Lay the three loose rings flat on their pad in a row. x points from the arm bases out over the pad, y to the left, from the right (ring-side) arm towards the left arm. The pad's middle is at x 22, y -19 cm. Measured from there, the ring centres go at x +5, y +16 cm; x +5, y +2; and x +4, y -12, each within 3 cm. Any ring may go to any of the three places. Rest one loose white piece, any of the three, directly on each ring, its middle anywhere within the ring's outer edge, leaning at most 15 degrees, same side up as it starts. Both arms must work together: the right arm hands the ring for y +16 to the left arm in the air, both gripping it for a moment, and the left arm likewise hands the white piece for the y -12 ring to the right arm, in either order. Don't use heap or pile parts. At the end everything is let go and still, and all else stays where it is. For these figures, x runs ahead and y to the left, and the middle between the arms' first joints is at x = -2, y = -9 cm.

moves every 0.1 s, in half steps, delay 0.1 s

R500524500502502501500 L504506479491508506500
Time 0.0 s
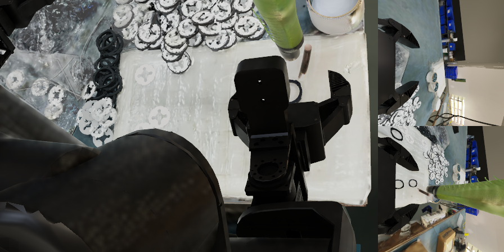C564 R479671320501559581600499499095e469602192 L378671392532528591594501466095e338630256

R499546502503504499500 L507512457481514511500
R497568501503508499485e525520516 L509510449480516513489e433476490
R494572501504508501485e536524521 L509506453481514511489e433476497
R493576500503504499487 L509508456482516512491
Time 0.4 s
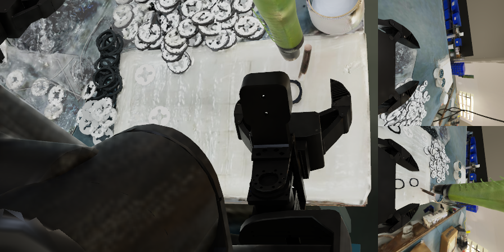C564 R479680320505557582600499495089e470605194 L379673385537541583591503458091e331628254

R487574506506510502477 L514508449480516513489
R482570512509516501482e495542537 L514512442476518515493
R483550508506512502486e519528529 L512504460485514509495
R479510510506506499485 L510504459483514511492
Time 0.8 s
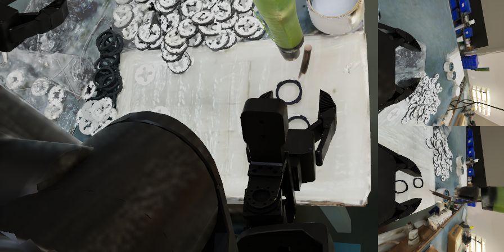C564 R477693321512553584599500486065e471611200 L381676375541557572585505448079e322624255

R476482515507508500489 L511514443476518515494
R480482513504506501492e519504508 L516508439475520517495
R493490507e545504508 L518506440476520518500
R497496505 L520506439478522519489
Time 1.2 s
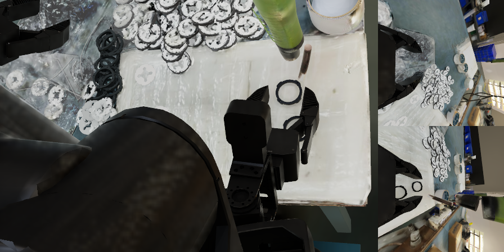C564 R474692323517551585598500481053e473613201 L382679363541573555578504438073e317622259

R495498504 L520506439477522521490
R498498503e531502508 L522506440477520521492
Re537502510 L524504441479520522500
L524504441480520523492
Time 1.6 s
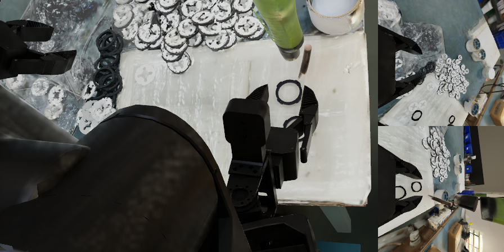C564 R474692323516550585598500481053e479613202 L385682350534587535568503427063e315622269

L523498443482520524492
L514498471490512515494e467464610
Re531500508 L503500462485512523500e480462630
Re532500509 L508500448480516530500e500460643
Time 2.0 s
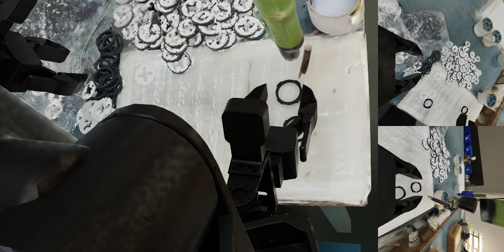C564 R474692323516550585598500482053e480613203 L389684340528593523560503420056e315621284

L504498457484514525500e503464621
L500496457483514527500e518472607
L496500462484514528500e527476594
L503504466488514523500e528478578
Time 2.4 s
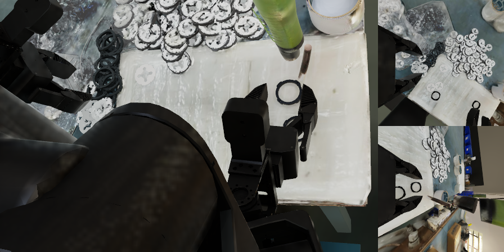C564 R473692324516550585598500482053e483613204 L391684331516598512553502415056e315617300

L505506482493508515500
L505504484493506510493
Re516500505 L505504484495506508493
Re516500505 L506502487496506507494e507476540
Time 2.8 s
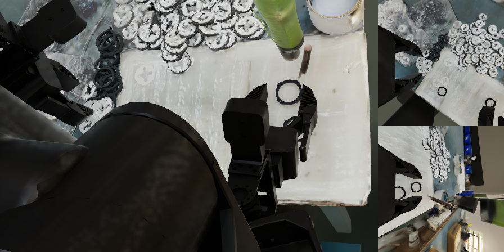C564 R473692323516550585598500482053e484613204 L392685326506600505547501412053e319614311

L506502487496504507500e503470543
L502500494498504506500
L502502489497504505500
L503502488496504507500
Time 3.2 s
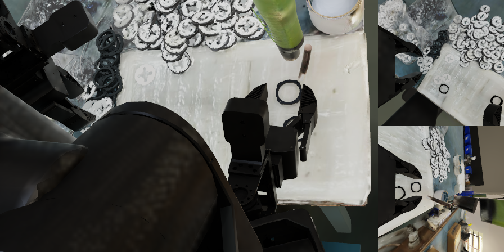C564 R473692324516550585598500482053e486613205 L393685323502600502545500411049e321611317

L504500493e507476533
Le499476528
L497498508
hold
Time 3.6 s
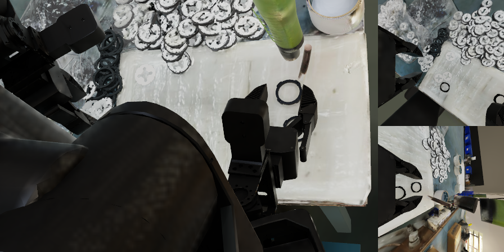C564 R473692323516550585598500482053e486613205 L393686322500600500544500410049e323608321

hold
hold
R501504503
R502508508
R501508510
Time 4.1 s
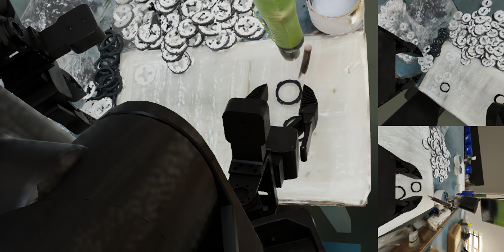C564 R474692324516550585598499482053e486613205 L393686322500600500544500410049e323608321

R499508509
R499510509
R499510509
R499510509
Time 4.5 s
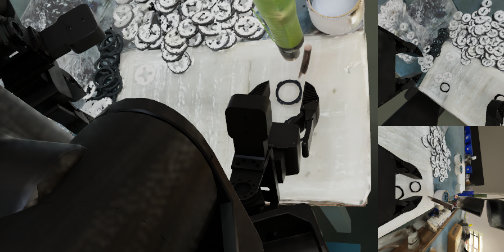C564 R474694326516550585598499482053e485615207 L393686322500600500544500410049e323608321

R498512506
R498510506
R498510503e508506510
R498512503e510506511
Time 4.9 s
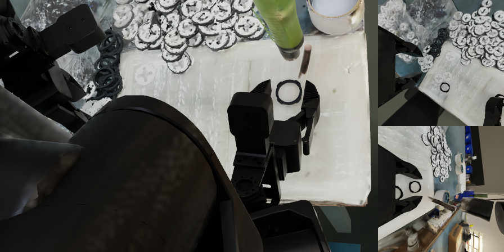C564 R474696327516550585598500482053e485616208 L393686322500600500544500410049e323608321

R499512502
R500510500
R500506500
R497506501
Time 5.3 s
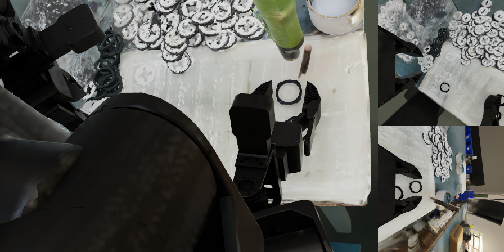C564 R474698327516550585598499482053e486617210 L393686322500600500544500410049e323608321

R497506501
R497508501
R500500500
R500500500500500500500
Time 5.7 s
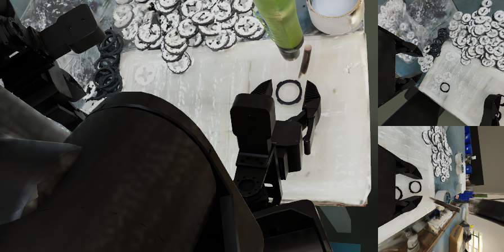C564 R474699328516549585598500482053e486618210 L393686322500600500544500410049e323608321

hold
hold
hold
hold
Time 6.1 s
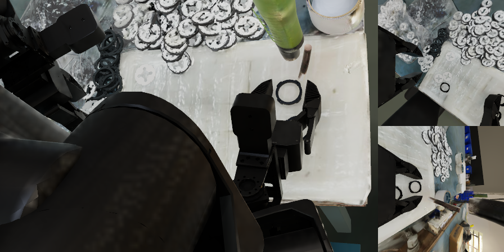C564 R474699328516549585598500481053e486618210 L393686322500600500544500410049e323608321

R498500496499500502494 L513506513
R494500494497498501494 L527512525
R496500495497500501480 L541520539
R499502497500500500483 L548524548e551484543
R499502497500500500488 L541518543e544476543
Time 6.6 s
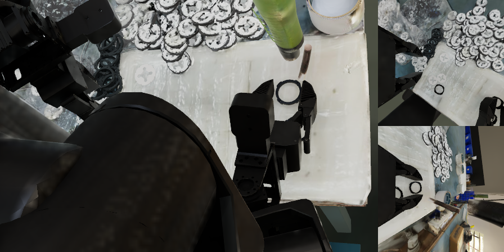C564 R474698327516550585598500482042e486617210 L399689327500600499543499410049e329609324

R499502497500500500493 L534514546
R499500497498500499493 L535518537
R499498497498500499493 L533516533
L525510528e530482524
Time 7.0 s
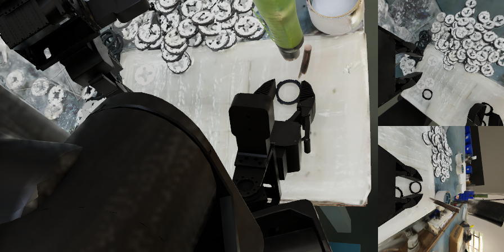C564 R474698327516550585598500482040e486617210 L407692335500600500543500410049e338606330

R499492497e514496500 L521508523e524478525
R500488500e516494498 L516508523
R499488502 L513508516
R498490499 L512506510
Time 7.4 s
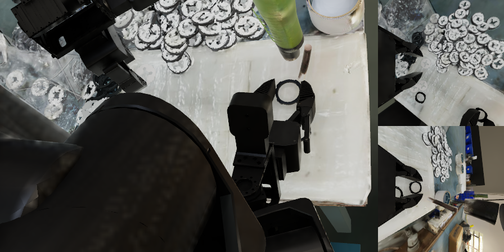C564 R474697327516550585598499482040e487617210 L411694339500600500543500410049e343604334

R501492498 L511504509
R500494500 L508502505e509482515
R502490501 L502502504e504478517
R501488498 L499500504
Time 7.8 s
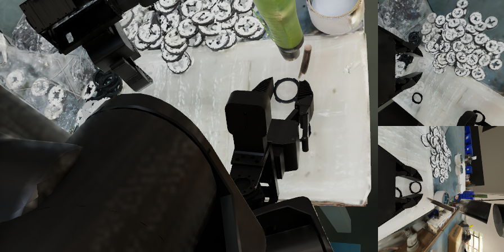C564 R473695327516550585598499482040e488616209 L413695341500600500544500410049e345602335

R503486499
R503492499
R502496501
hold
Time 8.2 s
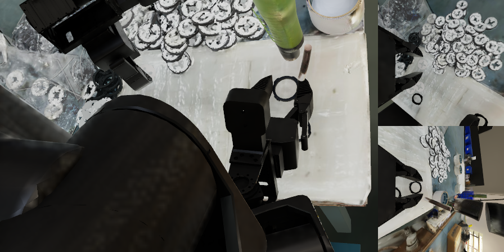C564 R474694327516550585598499482040e488615209 L412695341499600500543500410049e346601336

hold
L502506501
L500512500
L499510497
L499512494
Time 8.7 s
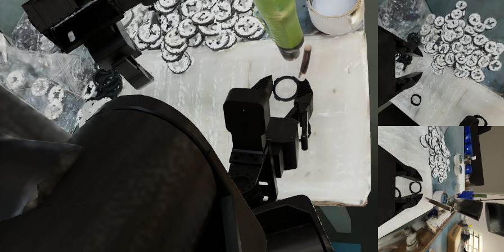C564 R474694327516550585598499482040e488615209 L413696341500600501544501410049e346601336

L499516497
L498514496
L498514496e502494504
L499516497e504494505
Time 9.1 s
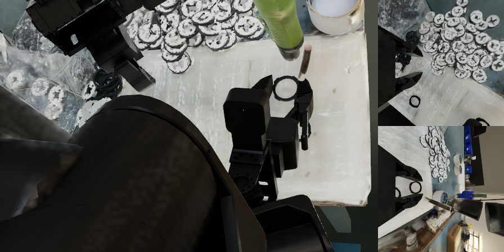C564 R474694327516550585598499482040e488615209 L413698341500600500544500410049e346602336

L496510502
L499506502
L500506500
L500508500
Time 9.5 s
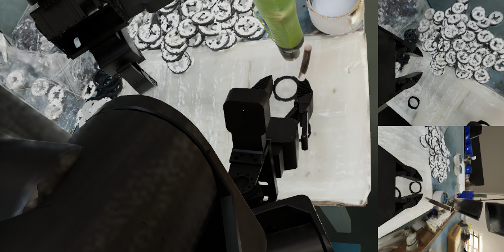C564 R474694327516550585598499482040e489615209 L413700341500600500544500410049e347601336

L498508499
L499508497
L499510494
L499510494
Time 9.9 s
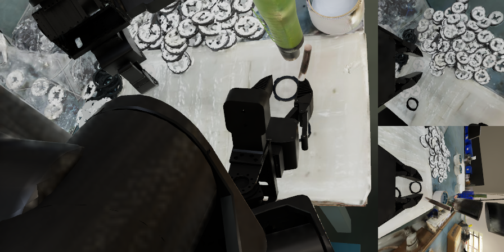C564 R474694327516550585598499482040e489615209 L413701341500600501544501410049e347601336

L500500500
hold
L498498499
hold
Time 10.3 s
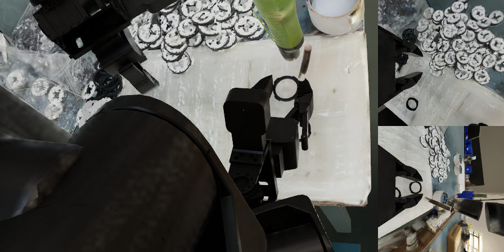C564 R474694327516550585598499482040e489615209 L413701341500600500544500410049e348601336

hold
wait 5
R511498498500486500490 L500498500500500500494
R524498496500472500490 L498498499500500500494
R535500497500468500490 L499498497501500498482
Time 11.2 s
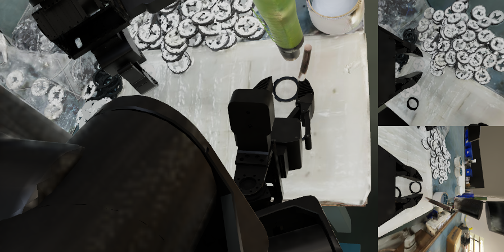C564 R475694327510550586599500489040e492614209 L413701341499600500543500410046e347601336

R532504495500468500490 L501500498500500500485
R522520495501478498490 L501500498500500500489
R514532497501490498490 L501498498500500500495
R503524499 L499488497500500500495
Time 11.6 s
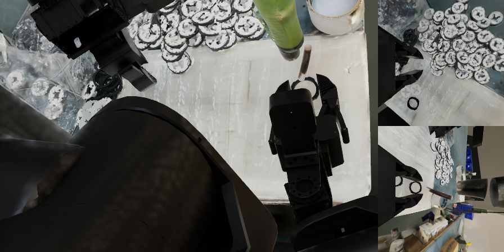C564 R480696326494550586600500507040e502610211 L413700341500600501543501410035e347601336

R501512503 L501478498500500500495
R498504503500500500514 L509468497500500500505
R498500503500500500514 L515464491
R498494503500500500511 L534466477
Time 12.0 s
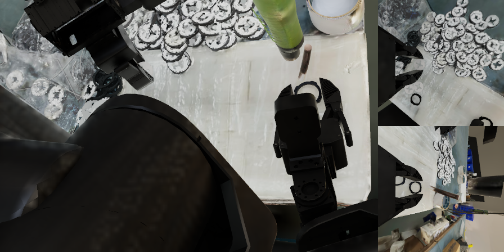C564 R480698326493550586600500508045e502611212 L413696340499600500544501410035e347600337

R498488503 L552470464
R499488502 L551478466
R497480491500498500500 L546482466
R495470482500496500500 L548480462
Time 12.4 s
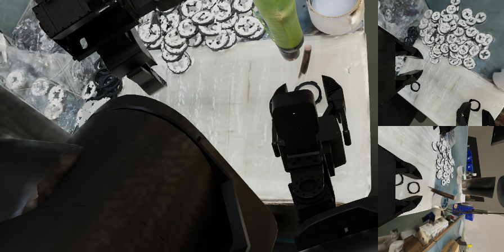C564 R480696326493550586600500508052e503610211 L422690334500600500544500410035e352600337

R495474482 L545484465
R477488469500490500500 L532490476
R458496451500484500500 L525492480
R454502446499484502500 L524492482
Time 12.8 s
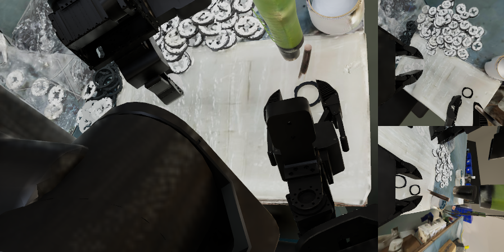C564 R477692321489550586599499513052e506606208 L430687328500600500544500410035e358601337

R441502466499484502500 L512496489
R430500483500482500500 L502500497
R422498492500482500500
R452498500500490500500e485510497 Le502488508
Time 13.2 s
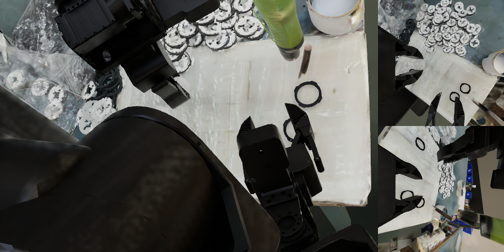C564 R465692314479550584597499525052e506604207 L432686327500600500544500410035e360601337

R450496503501490503500e482512498 Le502488508
R438498503500488500500
R423496505500484500500
R451494506502490501500
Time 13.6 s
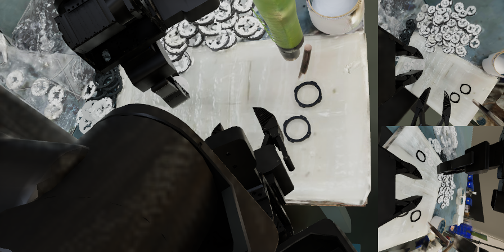C564 R453692314472551581594499533052e503606207 L432686327500600501544501410035e360600337

R456490509502492501500
R449490509502490501500
R445486512501490503500
R457490508500492500500
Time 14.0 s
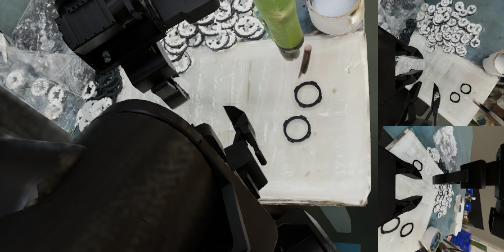C564 R444691315466551579592500540052e501609208 L432686327499600500544501410035e360600337

R467490507502494501500
R479486510
R487484513
R491482513
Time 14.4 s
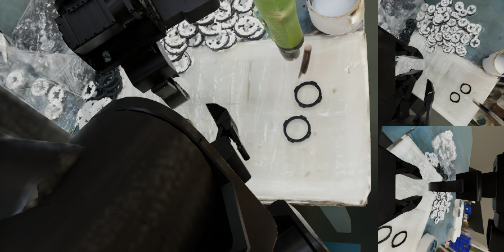C564 R438689316463551578591500542052e500610209 L432686327500600500544501410035e360600338

R492484512
R493486510
R493486510
R493486510
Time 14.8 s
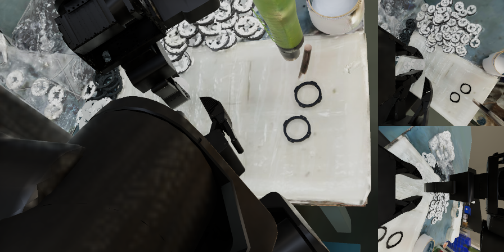C564 R437686318463550578590500543052e501610209 L432686327500600500544501410035e360600338

R495490508 Le501490506
R497494505 Le501490506
R498498503
hold
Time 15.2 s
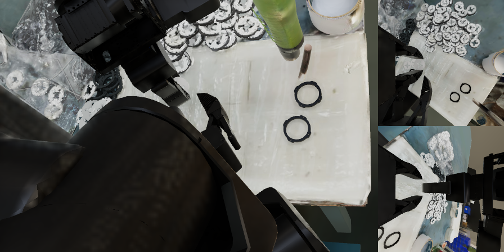C564 R436685318463550578590500543052e500611209 L432686327500600500544500410035e360599338

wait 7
R495500516
R489500528
R486498532
R494500517
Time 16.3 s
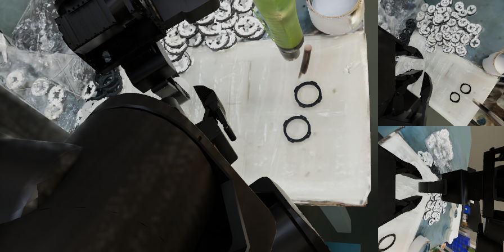C564 R435685322463550578591500542052e499613211 L432686327500600500544501410035e360599338

R495500511500498500495
R494502513500498500495
R492498516
R491500513
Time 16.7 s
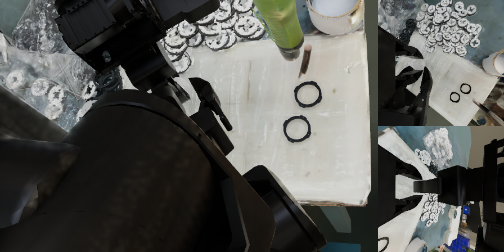C564 R434685325463550578590500543048e498615213 L432686327500600500544501410035e360599338

R492500512
R494500513
R496500509
R497500505500500500481
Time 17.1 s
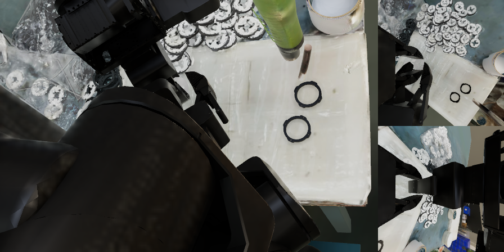C564 R432685328463550578590500543048e497616215 L432686327500600500544501410035e360599338

R496500502500500500481
R499500502500500500486
R500500500500498500494
R500500500500498500494
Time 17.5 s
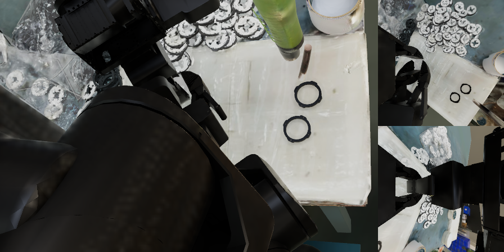C564 R432685328463550578590500543035e496617215 L432686327499600500544501410035e360599338

R500500500500500500494
R498500499500500500504
hold
L501498498500500500514
L501498498500500500514
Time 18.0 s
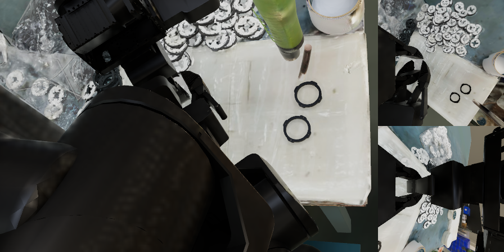C564 R432685328463550578590500543035e496617215 L432686327499600500544501410036e360598338

R500502500 L502490501500500500511
R500506500 L499482504500500500505
R510512480 L498480511
R520516463 L494486517
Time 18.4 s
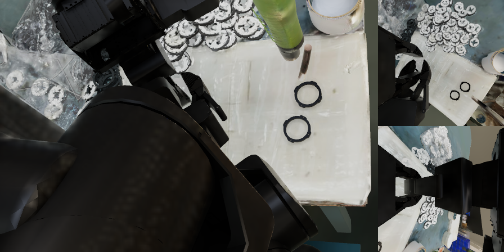C564 R432685328462550578590500543035e497616214 L432684326500600499543500410048e360598339

R534524444 L486498507503502499500
R542522439498502499500 L481508497503504499500
R543520442 L480512487500506500500
R555516459498510499500 L470520480499508502500
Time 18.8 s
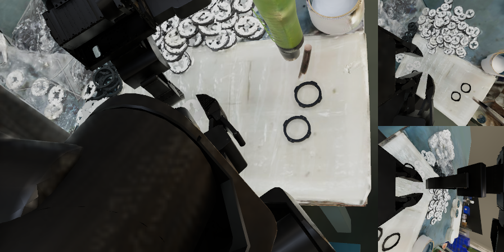C564 R438688318462549578590500543035e500611210 L430683327500600501541501409048e358597339

R570512481498514499500 L460526474499510502500
R577510488498516499500 L453530469499512502500
R550506492499510497500 L471518479499508502500
R549506494498510499500 L469520478499508502500
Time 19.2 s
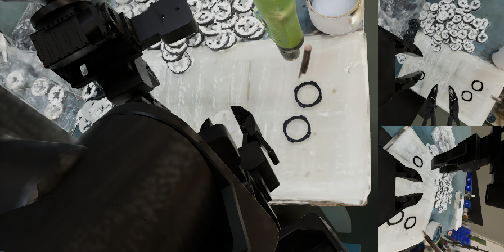C564 R450690314470550581594500535035e503607207 L424688323500600501535501406048e353600338

R565504499500514500500 L460526474500512500500
R579506499501516498500 L446532465499514502500
R547506497498510499500 L468518477499508502500
R548506503498510499500 L478514483499506502500
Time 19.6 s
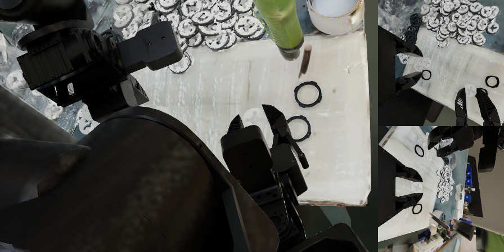C564 R462691314477550584596500527035e504604206 L417692318500600501528501404048e348602336

R563504510500514500500e494496491 L478514486500506500500
R578504512501518498500e491498492 L470518480500508500500
R548504507500512500500 L481512485
R533504526498510499500 L491506492
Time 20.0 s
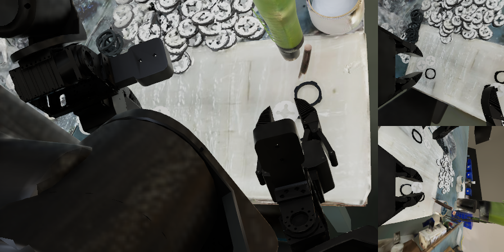C564 R473692316485550585598500518035e503604205 L413694315501600501524501403048e345603335

R534504551500514500500 L497502498
R535496561503514499500 L497502498
R522512540501510498500 L497502498
R511528524 L496502499
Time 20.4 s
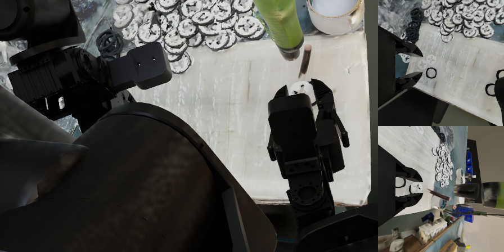C564 R479693324492550586600500510035e502608208 L412695315501600501523501403048e345603334

R503526509
R502514504
R502504501502500501518
R501500503502500501518
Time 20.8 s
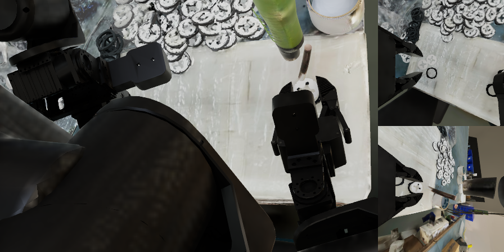C564 R480697326493550586600500508036e500611210 L412695315500600501523501403048e344603334

R502492501500500500515
R501486503500500500506
R500478488
R496474473
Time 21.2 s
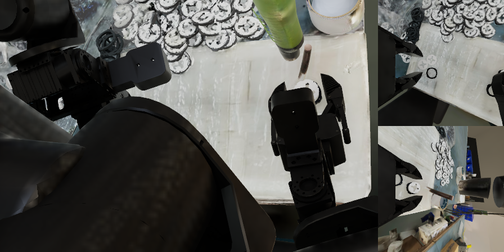C564 R480695326493550586600500509052e501610209 L412695315500600501523501403048e344603334

R491484456
R488496452
R490504453
R492504461
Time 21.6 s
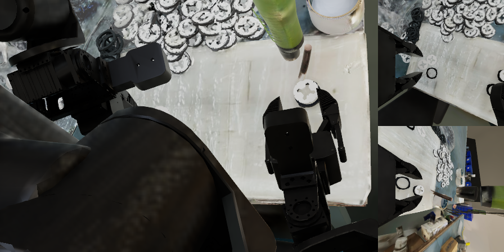C564 R478692319493550587600500509052e501606205 L412695315500600501523501403048e344603334

R494504472e488490482
R497502479e488492485
R499502480
R499502483
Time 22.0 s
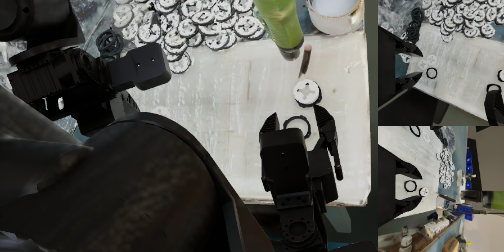C564 R476692314493550586600500509052e499604202 L412695315500600501523501403048e344603334

R499502483
R498502484
R498502482
R496502483
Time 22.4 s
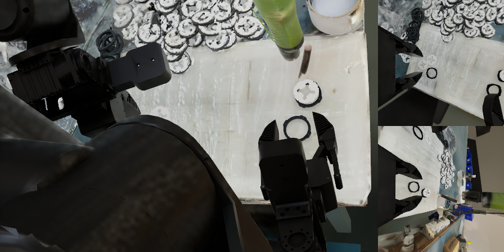C564 R476692311492550586600500509052e499603201 L412695315500600501523501403048e344603334

R499502490
R501502496
hold
hold
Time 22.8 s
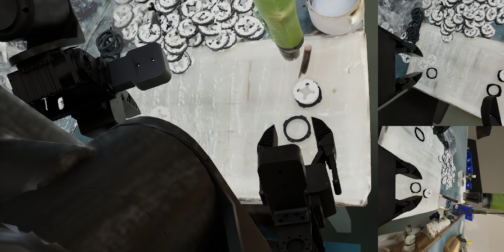C564 R475693309492550586600500509052e498603200 L412695315500600501523501403048e344603334

R501508506 L498510499
R501514513 L497518498
R501520517 L495522497
R500522514 L498522499
R500518507 L500518500
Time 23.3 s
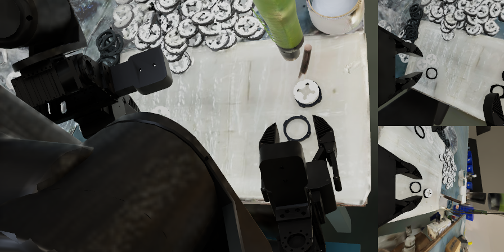C564 R476696311493550586600500508052e497605202 L411698315500600501523501403048e344604334

R499514504 L502514501
R499508502500500500494 L502508501500498500494
R501502503500500500494 L503502499500498500494
R501500503500500500481 L503500499500500500482
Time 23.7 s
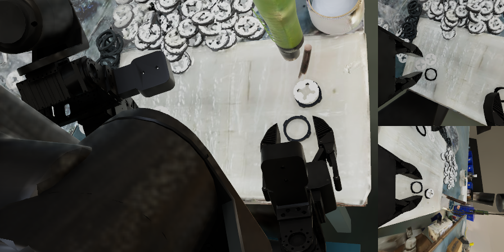C564 R475698312493550586600500508050e496607203 L411701315500600501523501403046e344605333

R501500503500500500483 L502502501500500500485
R501498503500500500488 L502498501500500500489
R502496501500500500493 L501494498500500500495
R502486501500500500493 L502484501500500500495
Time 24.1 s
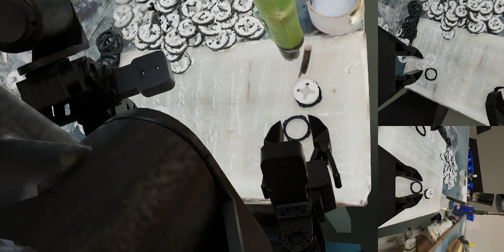C564 R475698312493550586600500508040e496607203 L411700314500600501523501403035e344605333

R501478498500500500493 L501476503500500500495
R501470498 L502468508503500499505
R501466498 L503464507
R500478500 L503476507
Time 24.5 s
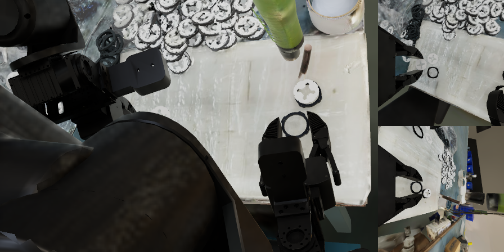C564 R475694312493550586600500508040e498604202 L411696314499600500523500403035e344604334

R499492497 L505490508
L503496507
L503496507
L503496507
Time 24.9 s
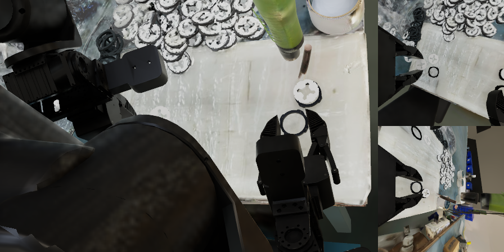C564 R475692312493550586600500508040e499603201 L411694314500600500523501403035e343603334

L503496507
L502498504
hold
hold
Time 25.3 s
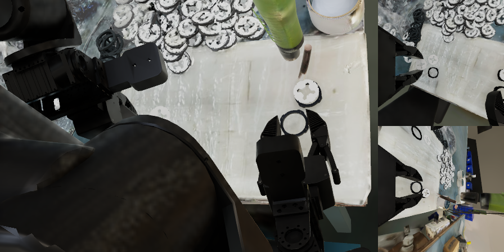C564 R475692312493550586600500508040e499603201 L411694315500600501523501403035e344602335

hold
R483500515500496500490 L511500519500492500500
R465500528500492500490 L520502539500486500500
R447496544503486499490 L530502557500482500500
R439496546502484501490 L532500561500480500500
R444496545502486501490 L530500557500482500500
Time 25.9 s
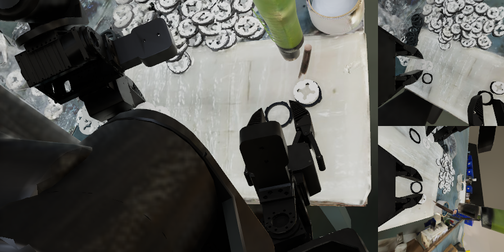C564 R468692317487551585599500515040e499606204 L415694322500600501532501405035e347601336

R444498545502486501490 L523502546500486500500
R439500546500484500490 L519502536500488500500
R440498549500484500490 L517500533500488500500
R440500549502484501490 L511500519500492500500
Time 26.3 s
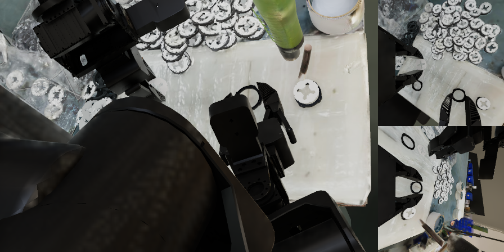C564 R457693325478551583597500525040e498612210 L420694331499600501541501409035e351600337

R440504549502484501490 L504500505
R451508539500488500490
R472518525503494499490
R486534510
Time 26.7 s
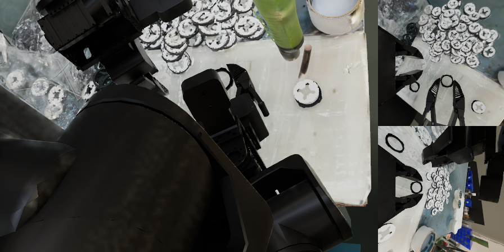C564 R447694333471550581594500534040e496618217 L421694333499600501543501410035e352600338

R494530501
R496514502
R498504503500498500514
R498500503500498500514
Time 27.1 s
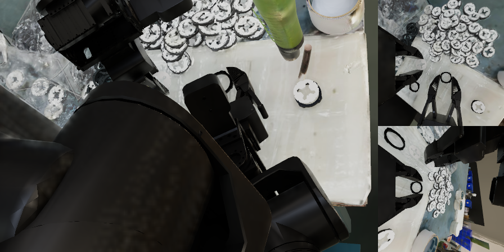C564 R446698334470550581594500534040e494620219 L421694333499600501543501410035e352600338

R499494502500498500511
R499488502500500500505
R489474491500496500500
R479466477500494500500
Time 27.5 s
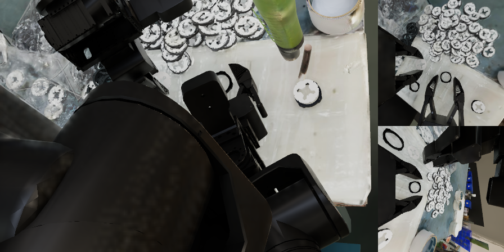C564 R445696334469550581594500535052e494620218 L421694333499600501544501410035e352600338

R464478460500490500500e500484474
R450494448499486502500e496486473
R446500441497486501500
R466498464500492500500
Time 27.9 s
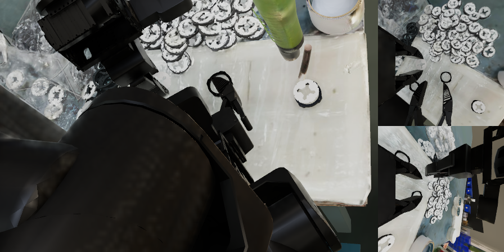C564 R438692326464550579591500542052e495617214 L421694333499600501544501410035e352600338

R466500464499492502500
R464504460500488500500
R460504455500488500500
R468504465498490499500
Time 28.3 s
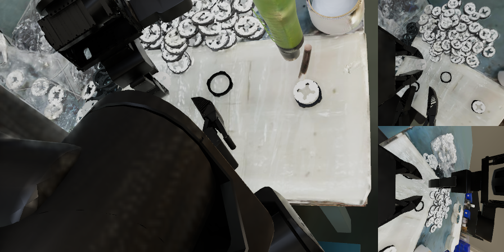C564 R431692319458550576588500548052e496615212 L421694333499600501544501410035e352600338

R477504473497494501500
R480502480500496500500
R481502481500494500500
R483504482
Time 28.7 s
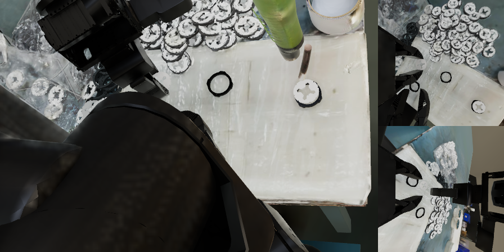C564 R427692314455550574585500552052e496614211 L421694333499600501544501410035e352600338

R488502485
R487502487500496500500
R489502488
R489502488
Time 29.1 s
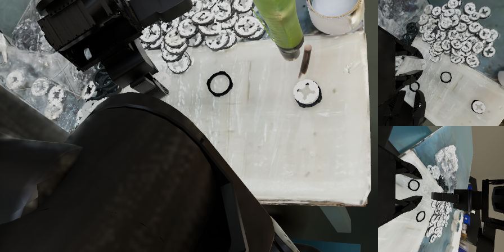C564 R424692311454550573584500554052e496614210 L421694333499600501544501410035e352600338

R490502489500496500500
R493502493
R498502496
hold
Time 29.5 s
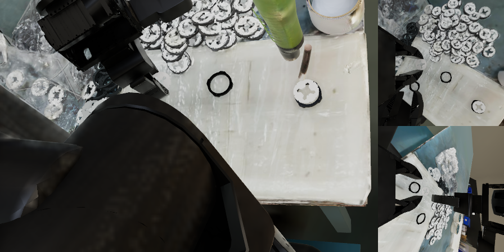C564 R423693310452550572583500555052e496614210 L421694333499600501544501410035e352600338

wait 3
R495510504500502500500 L519500500
R493518510 L539500499500496500500
R495520511500504500500 L562500497501492498500
R499520509 L570502498500490500500
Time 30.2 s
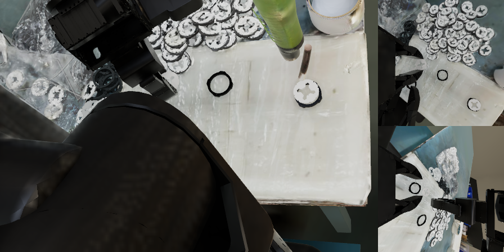C564 R422695310453550573584500554052e494615211 L426694332499600501545501411035e356600337

R498514506 L559500498500494500500
R501510506 L559502500500494500500
R499510504 L564508501500490500500
R499508502 L552506498501494498500e544510483
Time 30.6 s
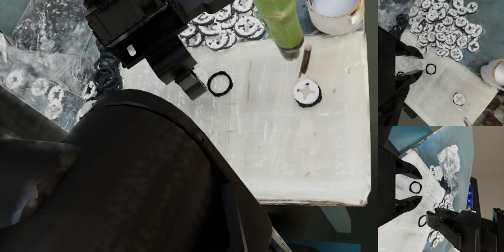C564 R422698311454550573584500554052e493616212 L438695332499600501550501413035e367601336

R499502502500500500494 L523516498
R499500502500500500494 L509526501
R499500502500502500480 L508520498
R501502503500502500483 L503512499
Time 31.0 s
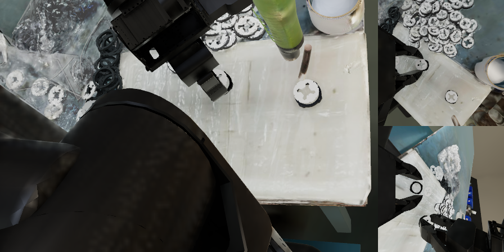C564 R422698311454550573584500554047e492617212 L443698332500600501552501414035e373603333

R501500503500500500488 L503504499500498500514
R502498501500500500495 L501500498500498500514
R502488501500500500495 L501492498498500499511
R500478500500500500495 L502486501
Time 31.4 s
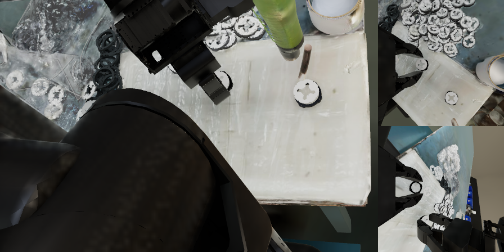C564 R422698311454550573584500553037e493616212 L443699331500600501552501415045e373603333

R516470501500504500505 L494468501
R534466503500508500500 L489454498502504501500
R554474509500512500500 L480454494500508500500
R557482511500512500500 L477460492501508498500e464500508
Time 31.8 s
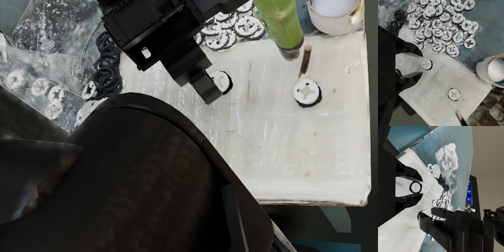C564 R427693312456550575586500551037e495613210 L441693330499600500551501414048e370602334

R553488510500510500500 L473466494501506498500e462500507
R541490507500508500500 L483472486499506497500
R530492505500506500500 L488480492
R515474514502506501500 L483474494500506500508
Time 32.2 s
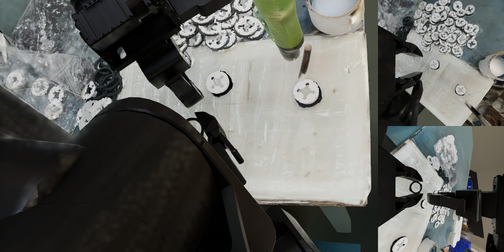C564 R436691314461551577589500545037e499610208 L436687328499600500547501412048e363602336

R505454525 L472466491500508500508
R500464519 L482476498501506498506
R500484507 L496490502e493486510
L503496502e502488508
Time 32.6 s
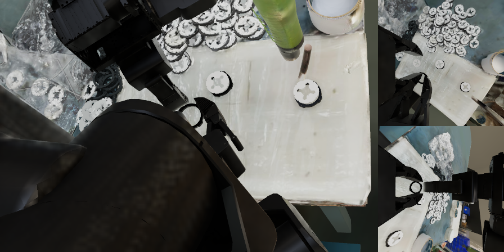C564 R437685317462550578590500544037e500609208 L432683326500600500544500410055e359601337

L501498506
hold
hold
hold
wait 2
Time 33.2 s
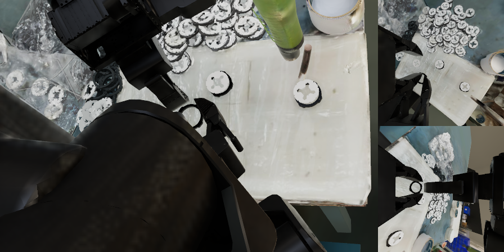C564 R437685317462550578590500543037e500609208 L432683326500600500543500410055e359599338

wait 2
R490498522
R481498540
R480490542
R484492532 L498504499
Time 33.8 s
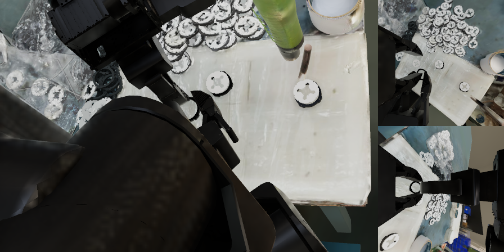C564 R435685321463550578590500543037e498612209 L432683327500600500543500410055e360599338

R486496529 L498506499e503488507
R486494529 L499508497e505488508
R489496524 L499506502
R491496518 L499504497
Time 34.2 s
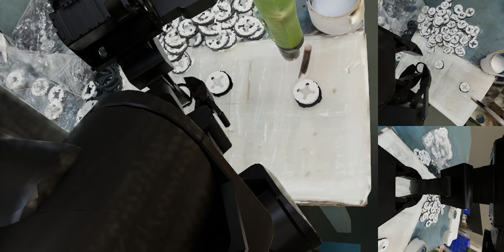C564 R433684326463550578590500543037e496615212 L432684327500600500543500410055e360598339

R492498512 L498504499
R496498507 L498508499
R498500503 L499514497
L499516494
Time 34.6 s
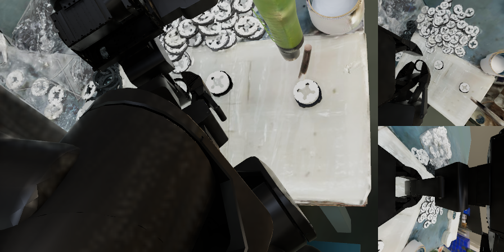C564 R432684328463550578590500543037e495616213 L433684327500600501543501410055e360598339

L497512493499500502494
R498498503 L498508496499500502494
L498506496500500500478
L498506496500500500481
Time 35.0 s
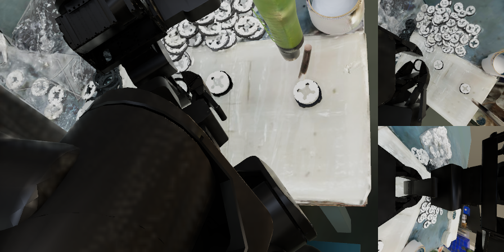C564 R432684328463550578590500543037e495616213 L433686327500600501543501410049e361598338

L497504493497500501486
L496502499499500502494
L497502501500500500495
L497502501500500500495
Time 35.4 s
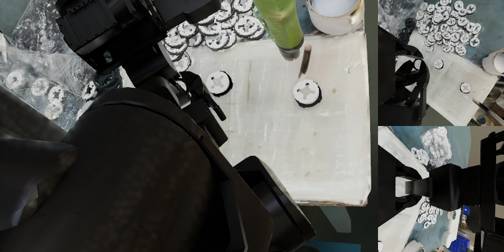C564 R432684328462550578590500543037e495617213 L433686326500600500543500410037e361599338

L497502501500500500495
L497502501500500500505
hold
R500500500500500500516
R500498500500500500516
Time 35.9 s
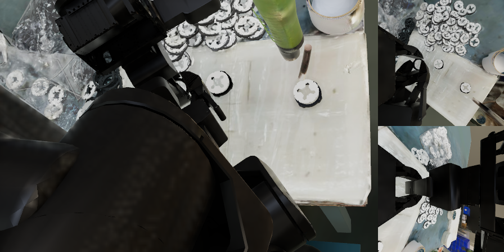C564 R432684328462550578590500543039e495616213 L433686326500600500543500410037e360599338

R508498484500500500512 L497500501
R516502468500500500505 L500500500
R529506445498502499508 L497500508
R535504435497502501508 L496500514
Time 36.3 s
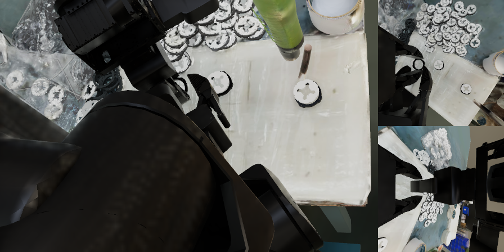C564 R434683324463549579590499543053e497614211 L432687327500600500543500410037e360599338

R531504437497502501506 L495498518
R539498444498506499500 L490498522
R548496445498508499500 L484500528
R551496447497510501500 L483500530
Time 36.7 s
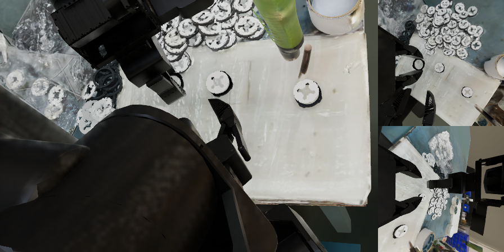C564 R442682314465549580592499540059e502605205 L429688330500600500543500410037e358598339

R543496456497510501500 L467508529
R536496464497508501500 L449518527
R529496474498506499500 L449518519
R515500484 L455524511
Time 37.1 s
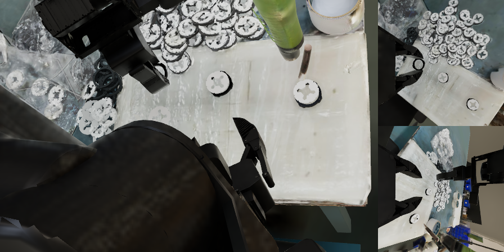C564 R450681306470550582594500534059e505598201 L421690336500600501543501410037e352597339

R503500492 L452534512
L460528510
L483526501
R501502496 L499530497e504522486
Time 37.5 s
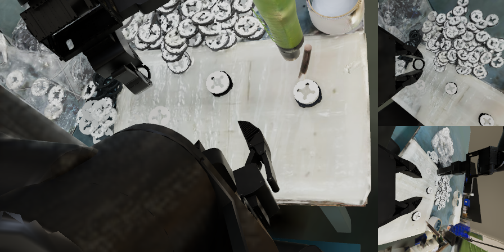C564 R451681305471550582594500533059e505597200 L413696339500600501543501410037e345598338

R501502496 L501526496e506520487
L504512493
L506500499500500500514
L506498499500500500511
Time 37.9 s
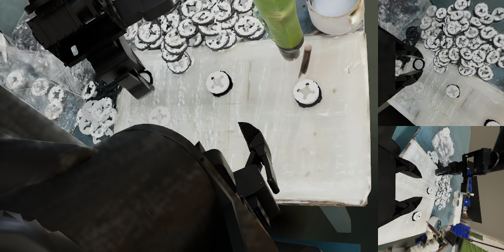C564 R451681305471550582594500533059e505596200 L412700338499600501543501410038e346601336

L507492497500500500509
L506486499
L510472492
L513460484
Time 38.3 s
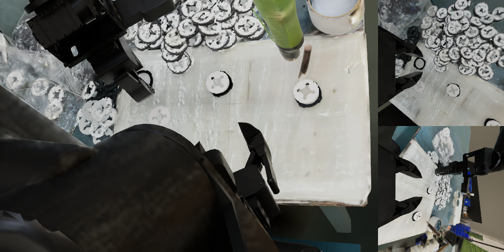C564 R451681305471550582594500533059e505596200 L412699337499600500543501410048e346601336

L520472465
L523490458
L522500452
L516500458
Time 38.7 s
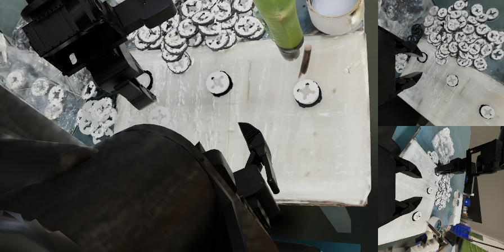C564 R451681305471550582594500534059e505596200 L415695331499600501543502410048e346602336

L514498471
L512500474
L511500479
L510500478
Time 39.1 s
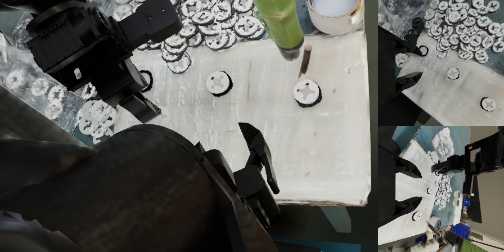C564 R451681305471550582594500534059e505596200 L417695326499600501543501410048e347603334

L509500482
L509500482
L509500482
L509498482
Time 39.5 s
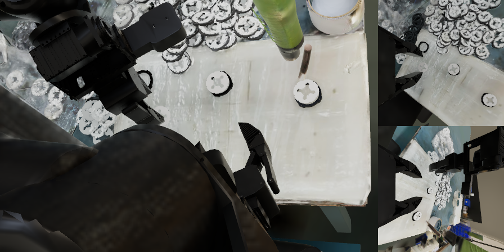C564 R451681305471550582594500534059e505596200 L418695323499600501543501410048e347605334

L506498487
L504498493
L504500498
L504500498
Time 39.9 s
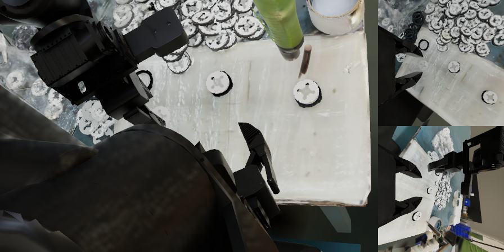C564 R451681305471550582594500534059e505596200 L419695321499600501543501410048e348605333

L504500498
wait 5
L501508498
L503518499
L501522498
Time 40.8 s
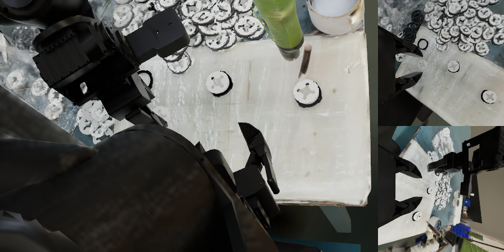C564 R451681305471550582594500534059e505596200 L419696321499600501543501410048e348606333

L500522500
L498516499
L498512499
L500506500500500500494
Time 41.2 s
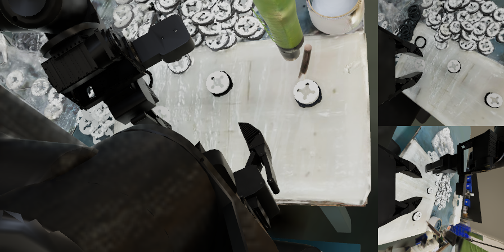C564 R451681305471550582594500533059e505596200 L419700321499600501543501410048e349607332

L500504500500500500494
L500502500500500500482
L500502500500500500485
L500498500500500500489
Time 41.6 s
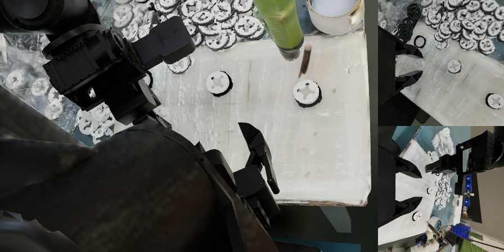C564 R451681305471550582594500533059e505596200 L419701321499600501543501410038e349607332

L500496500500500500495
L500486500500500500495
L499476502500500500495
L501468506501500498505
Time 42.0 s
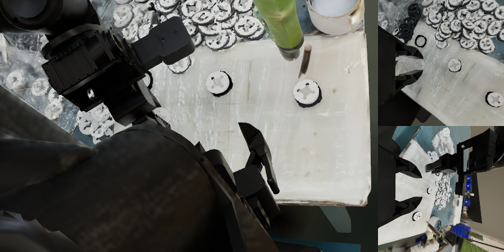C564 R451681305471550582594500533059e505596200 L419699320499600500543500410035e349607332

L502464508
L501476506
L500488507
L501496506
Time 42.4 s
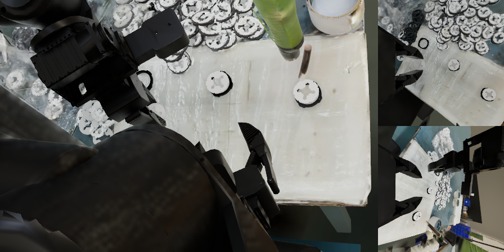C564 R451681305471550582594500533059e505596200 L419694320500600500543500410035e348605333

L501496506
L501496506
L501496506
L501498506
L501498503
hold
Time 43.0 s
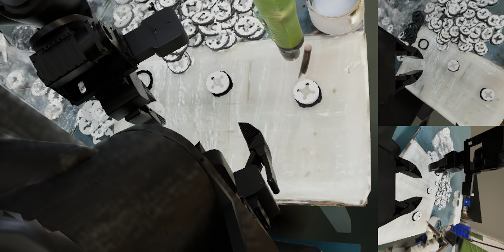C564 R451681305471550582594500533059e505596200 L419694321500600501543501410035e348605334

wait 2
L488500523500508500500
L477500547500516500500
L470502569502518501500
L469502570502520501500
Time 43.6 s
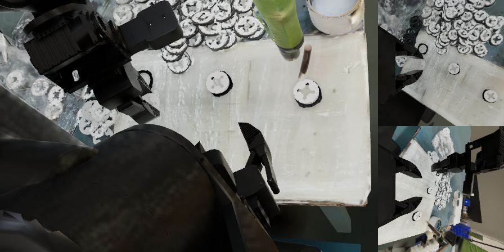C564 R451681305471550582594500533059e505596200 L416694326500600500535500407035e347602335

L469502566502520501500
L479514546502512501500
L488528526500506500500
L493526507e507490507
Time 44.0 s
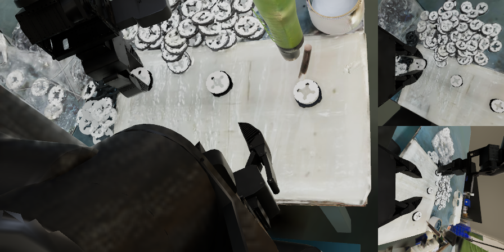C564 R451681305471550582594500533059e505596200 L412696338500600501525501403035e346598338

L497516498e506488509
L498504499502502501514
L499502497500500500513
L501494498500500500511
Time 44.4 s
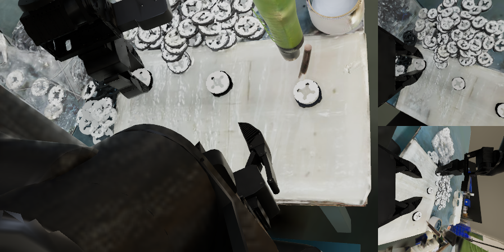C564 R451681305471550582594500533059e505596200 L411699338500600501524501403040e347597339

L499488497
L500472500
L500460500e497470515
L493442500500500500506e485460519
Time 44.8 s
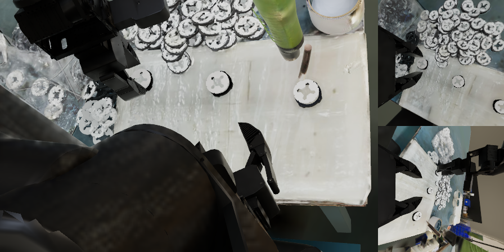C564 R451681305471550582594500533059e505596200 L411695338500600500524500403048e346595340

L480430501502502501506
L475440498500502500511
L479454499501500498508
L487478498500500500506
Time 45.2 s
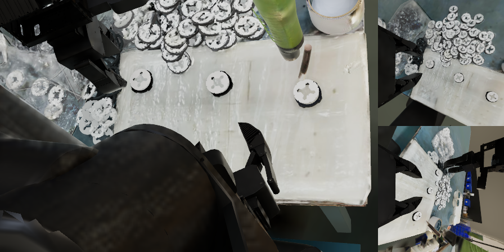C564 R451681305471550582594500533059e505596200 L407683337500600500524500403056e341588342

L497494498
hold
hold
hold
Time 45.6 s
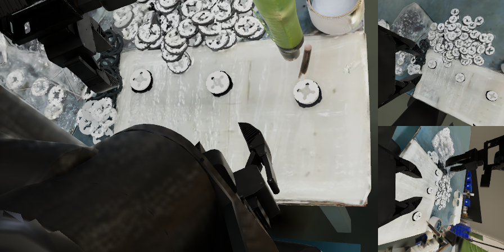C564 R451681305471550582594500533059e505596200 L406681337500600500524501403060e340587342

hold
hold
hold
hold
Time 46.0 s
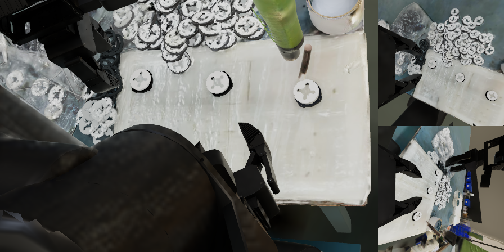C564 R451681305471550582594500533059e505596200 L406681337500600500524501403060e340587342

hold
hold
hold
hold
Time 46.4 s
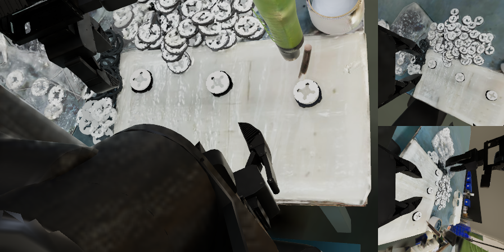C564 R451681305471550582594500533059e505596200 L406681337500600500524501403060e340587342

hold
hold
hold
hold
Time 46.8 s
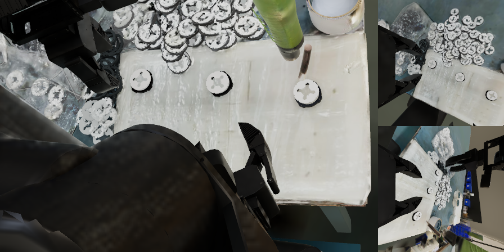C564 R451681305471550582594500533059e505596200 L406681337500600500524500403060e340587342

done
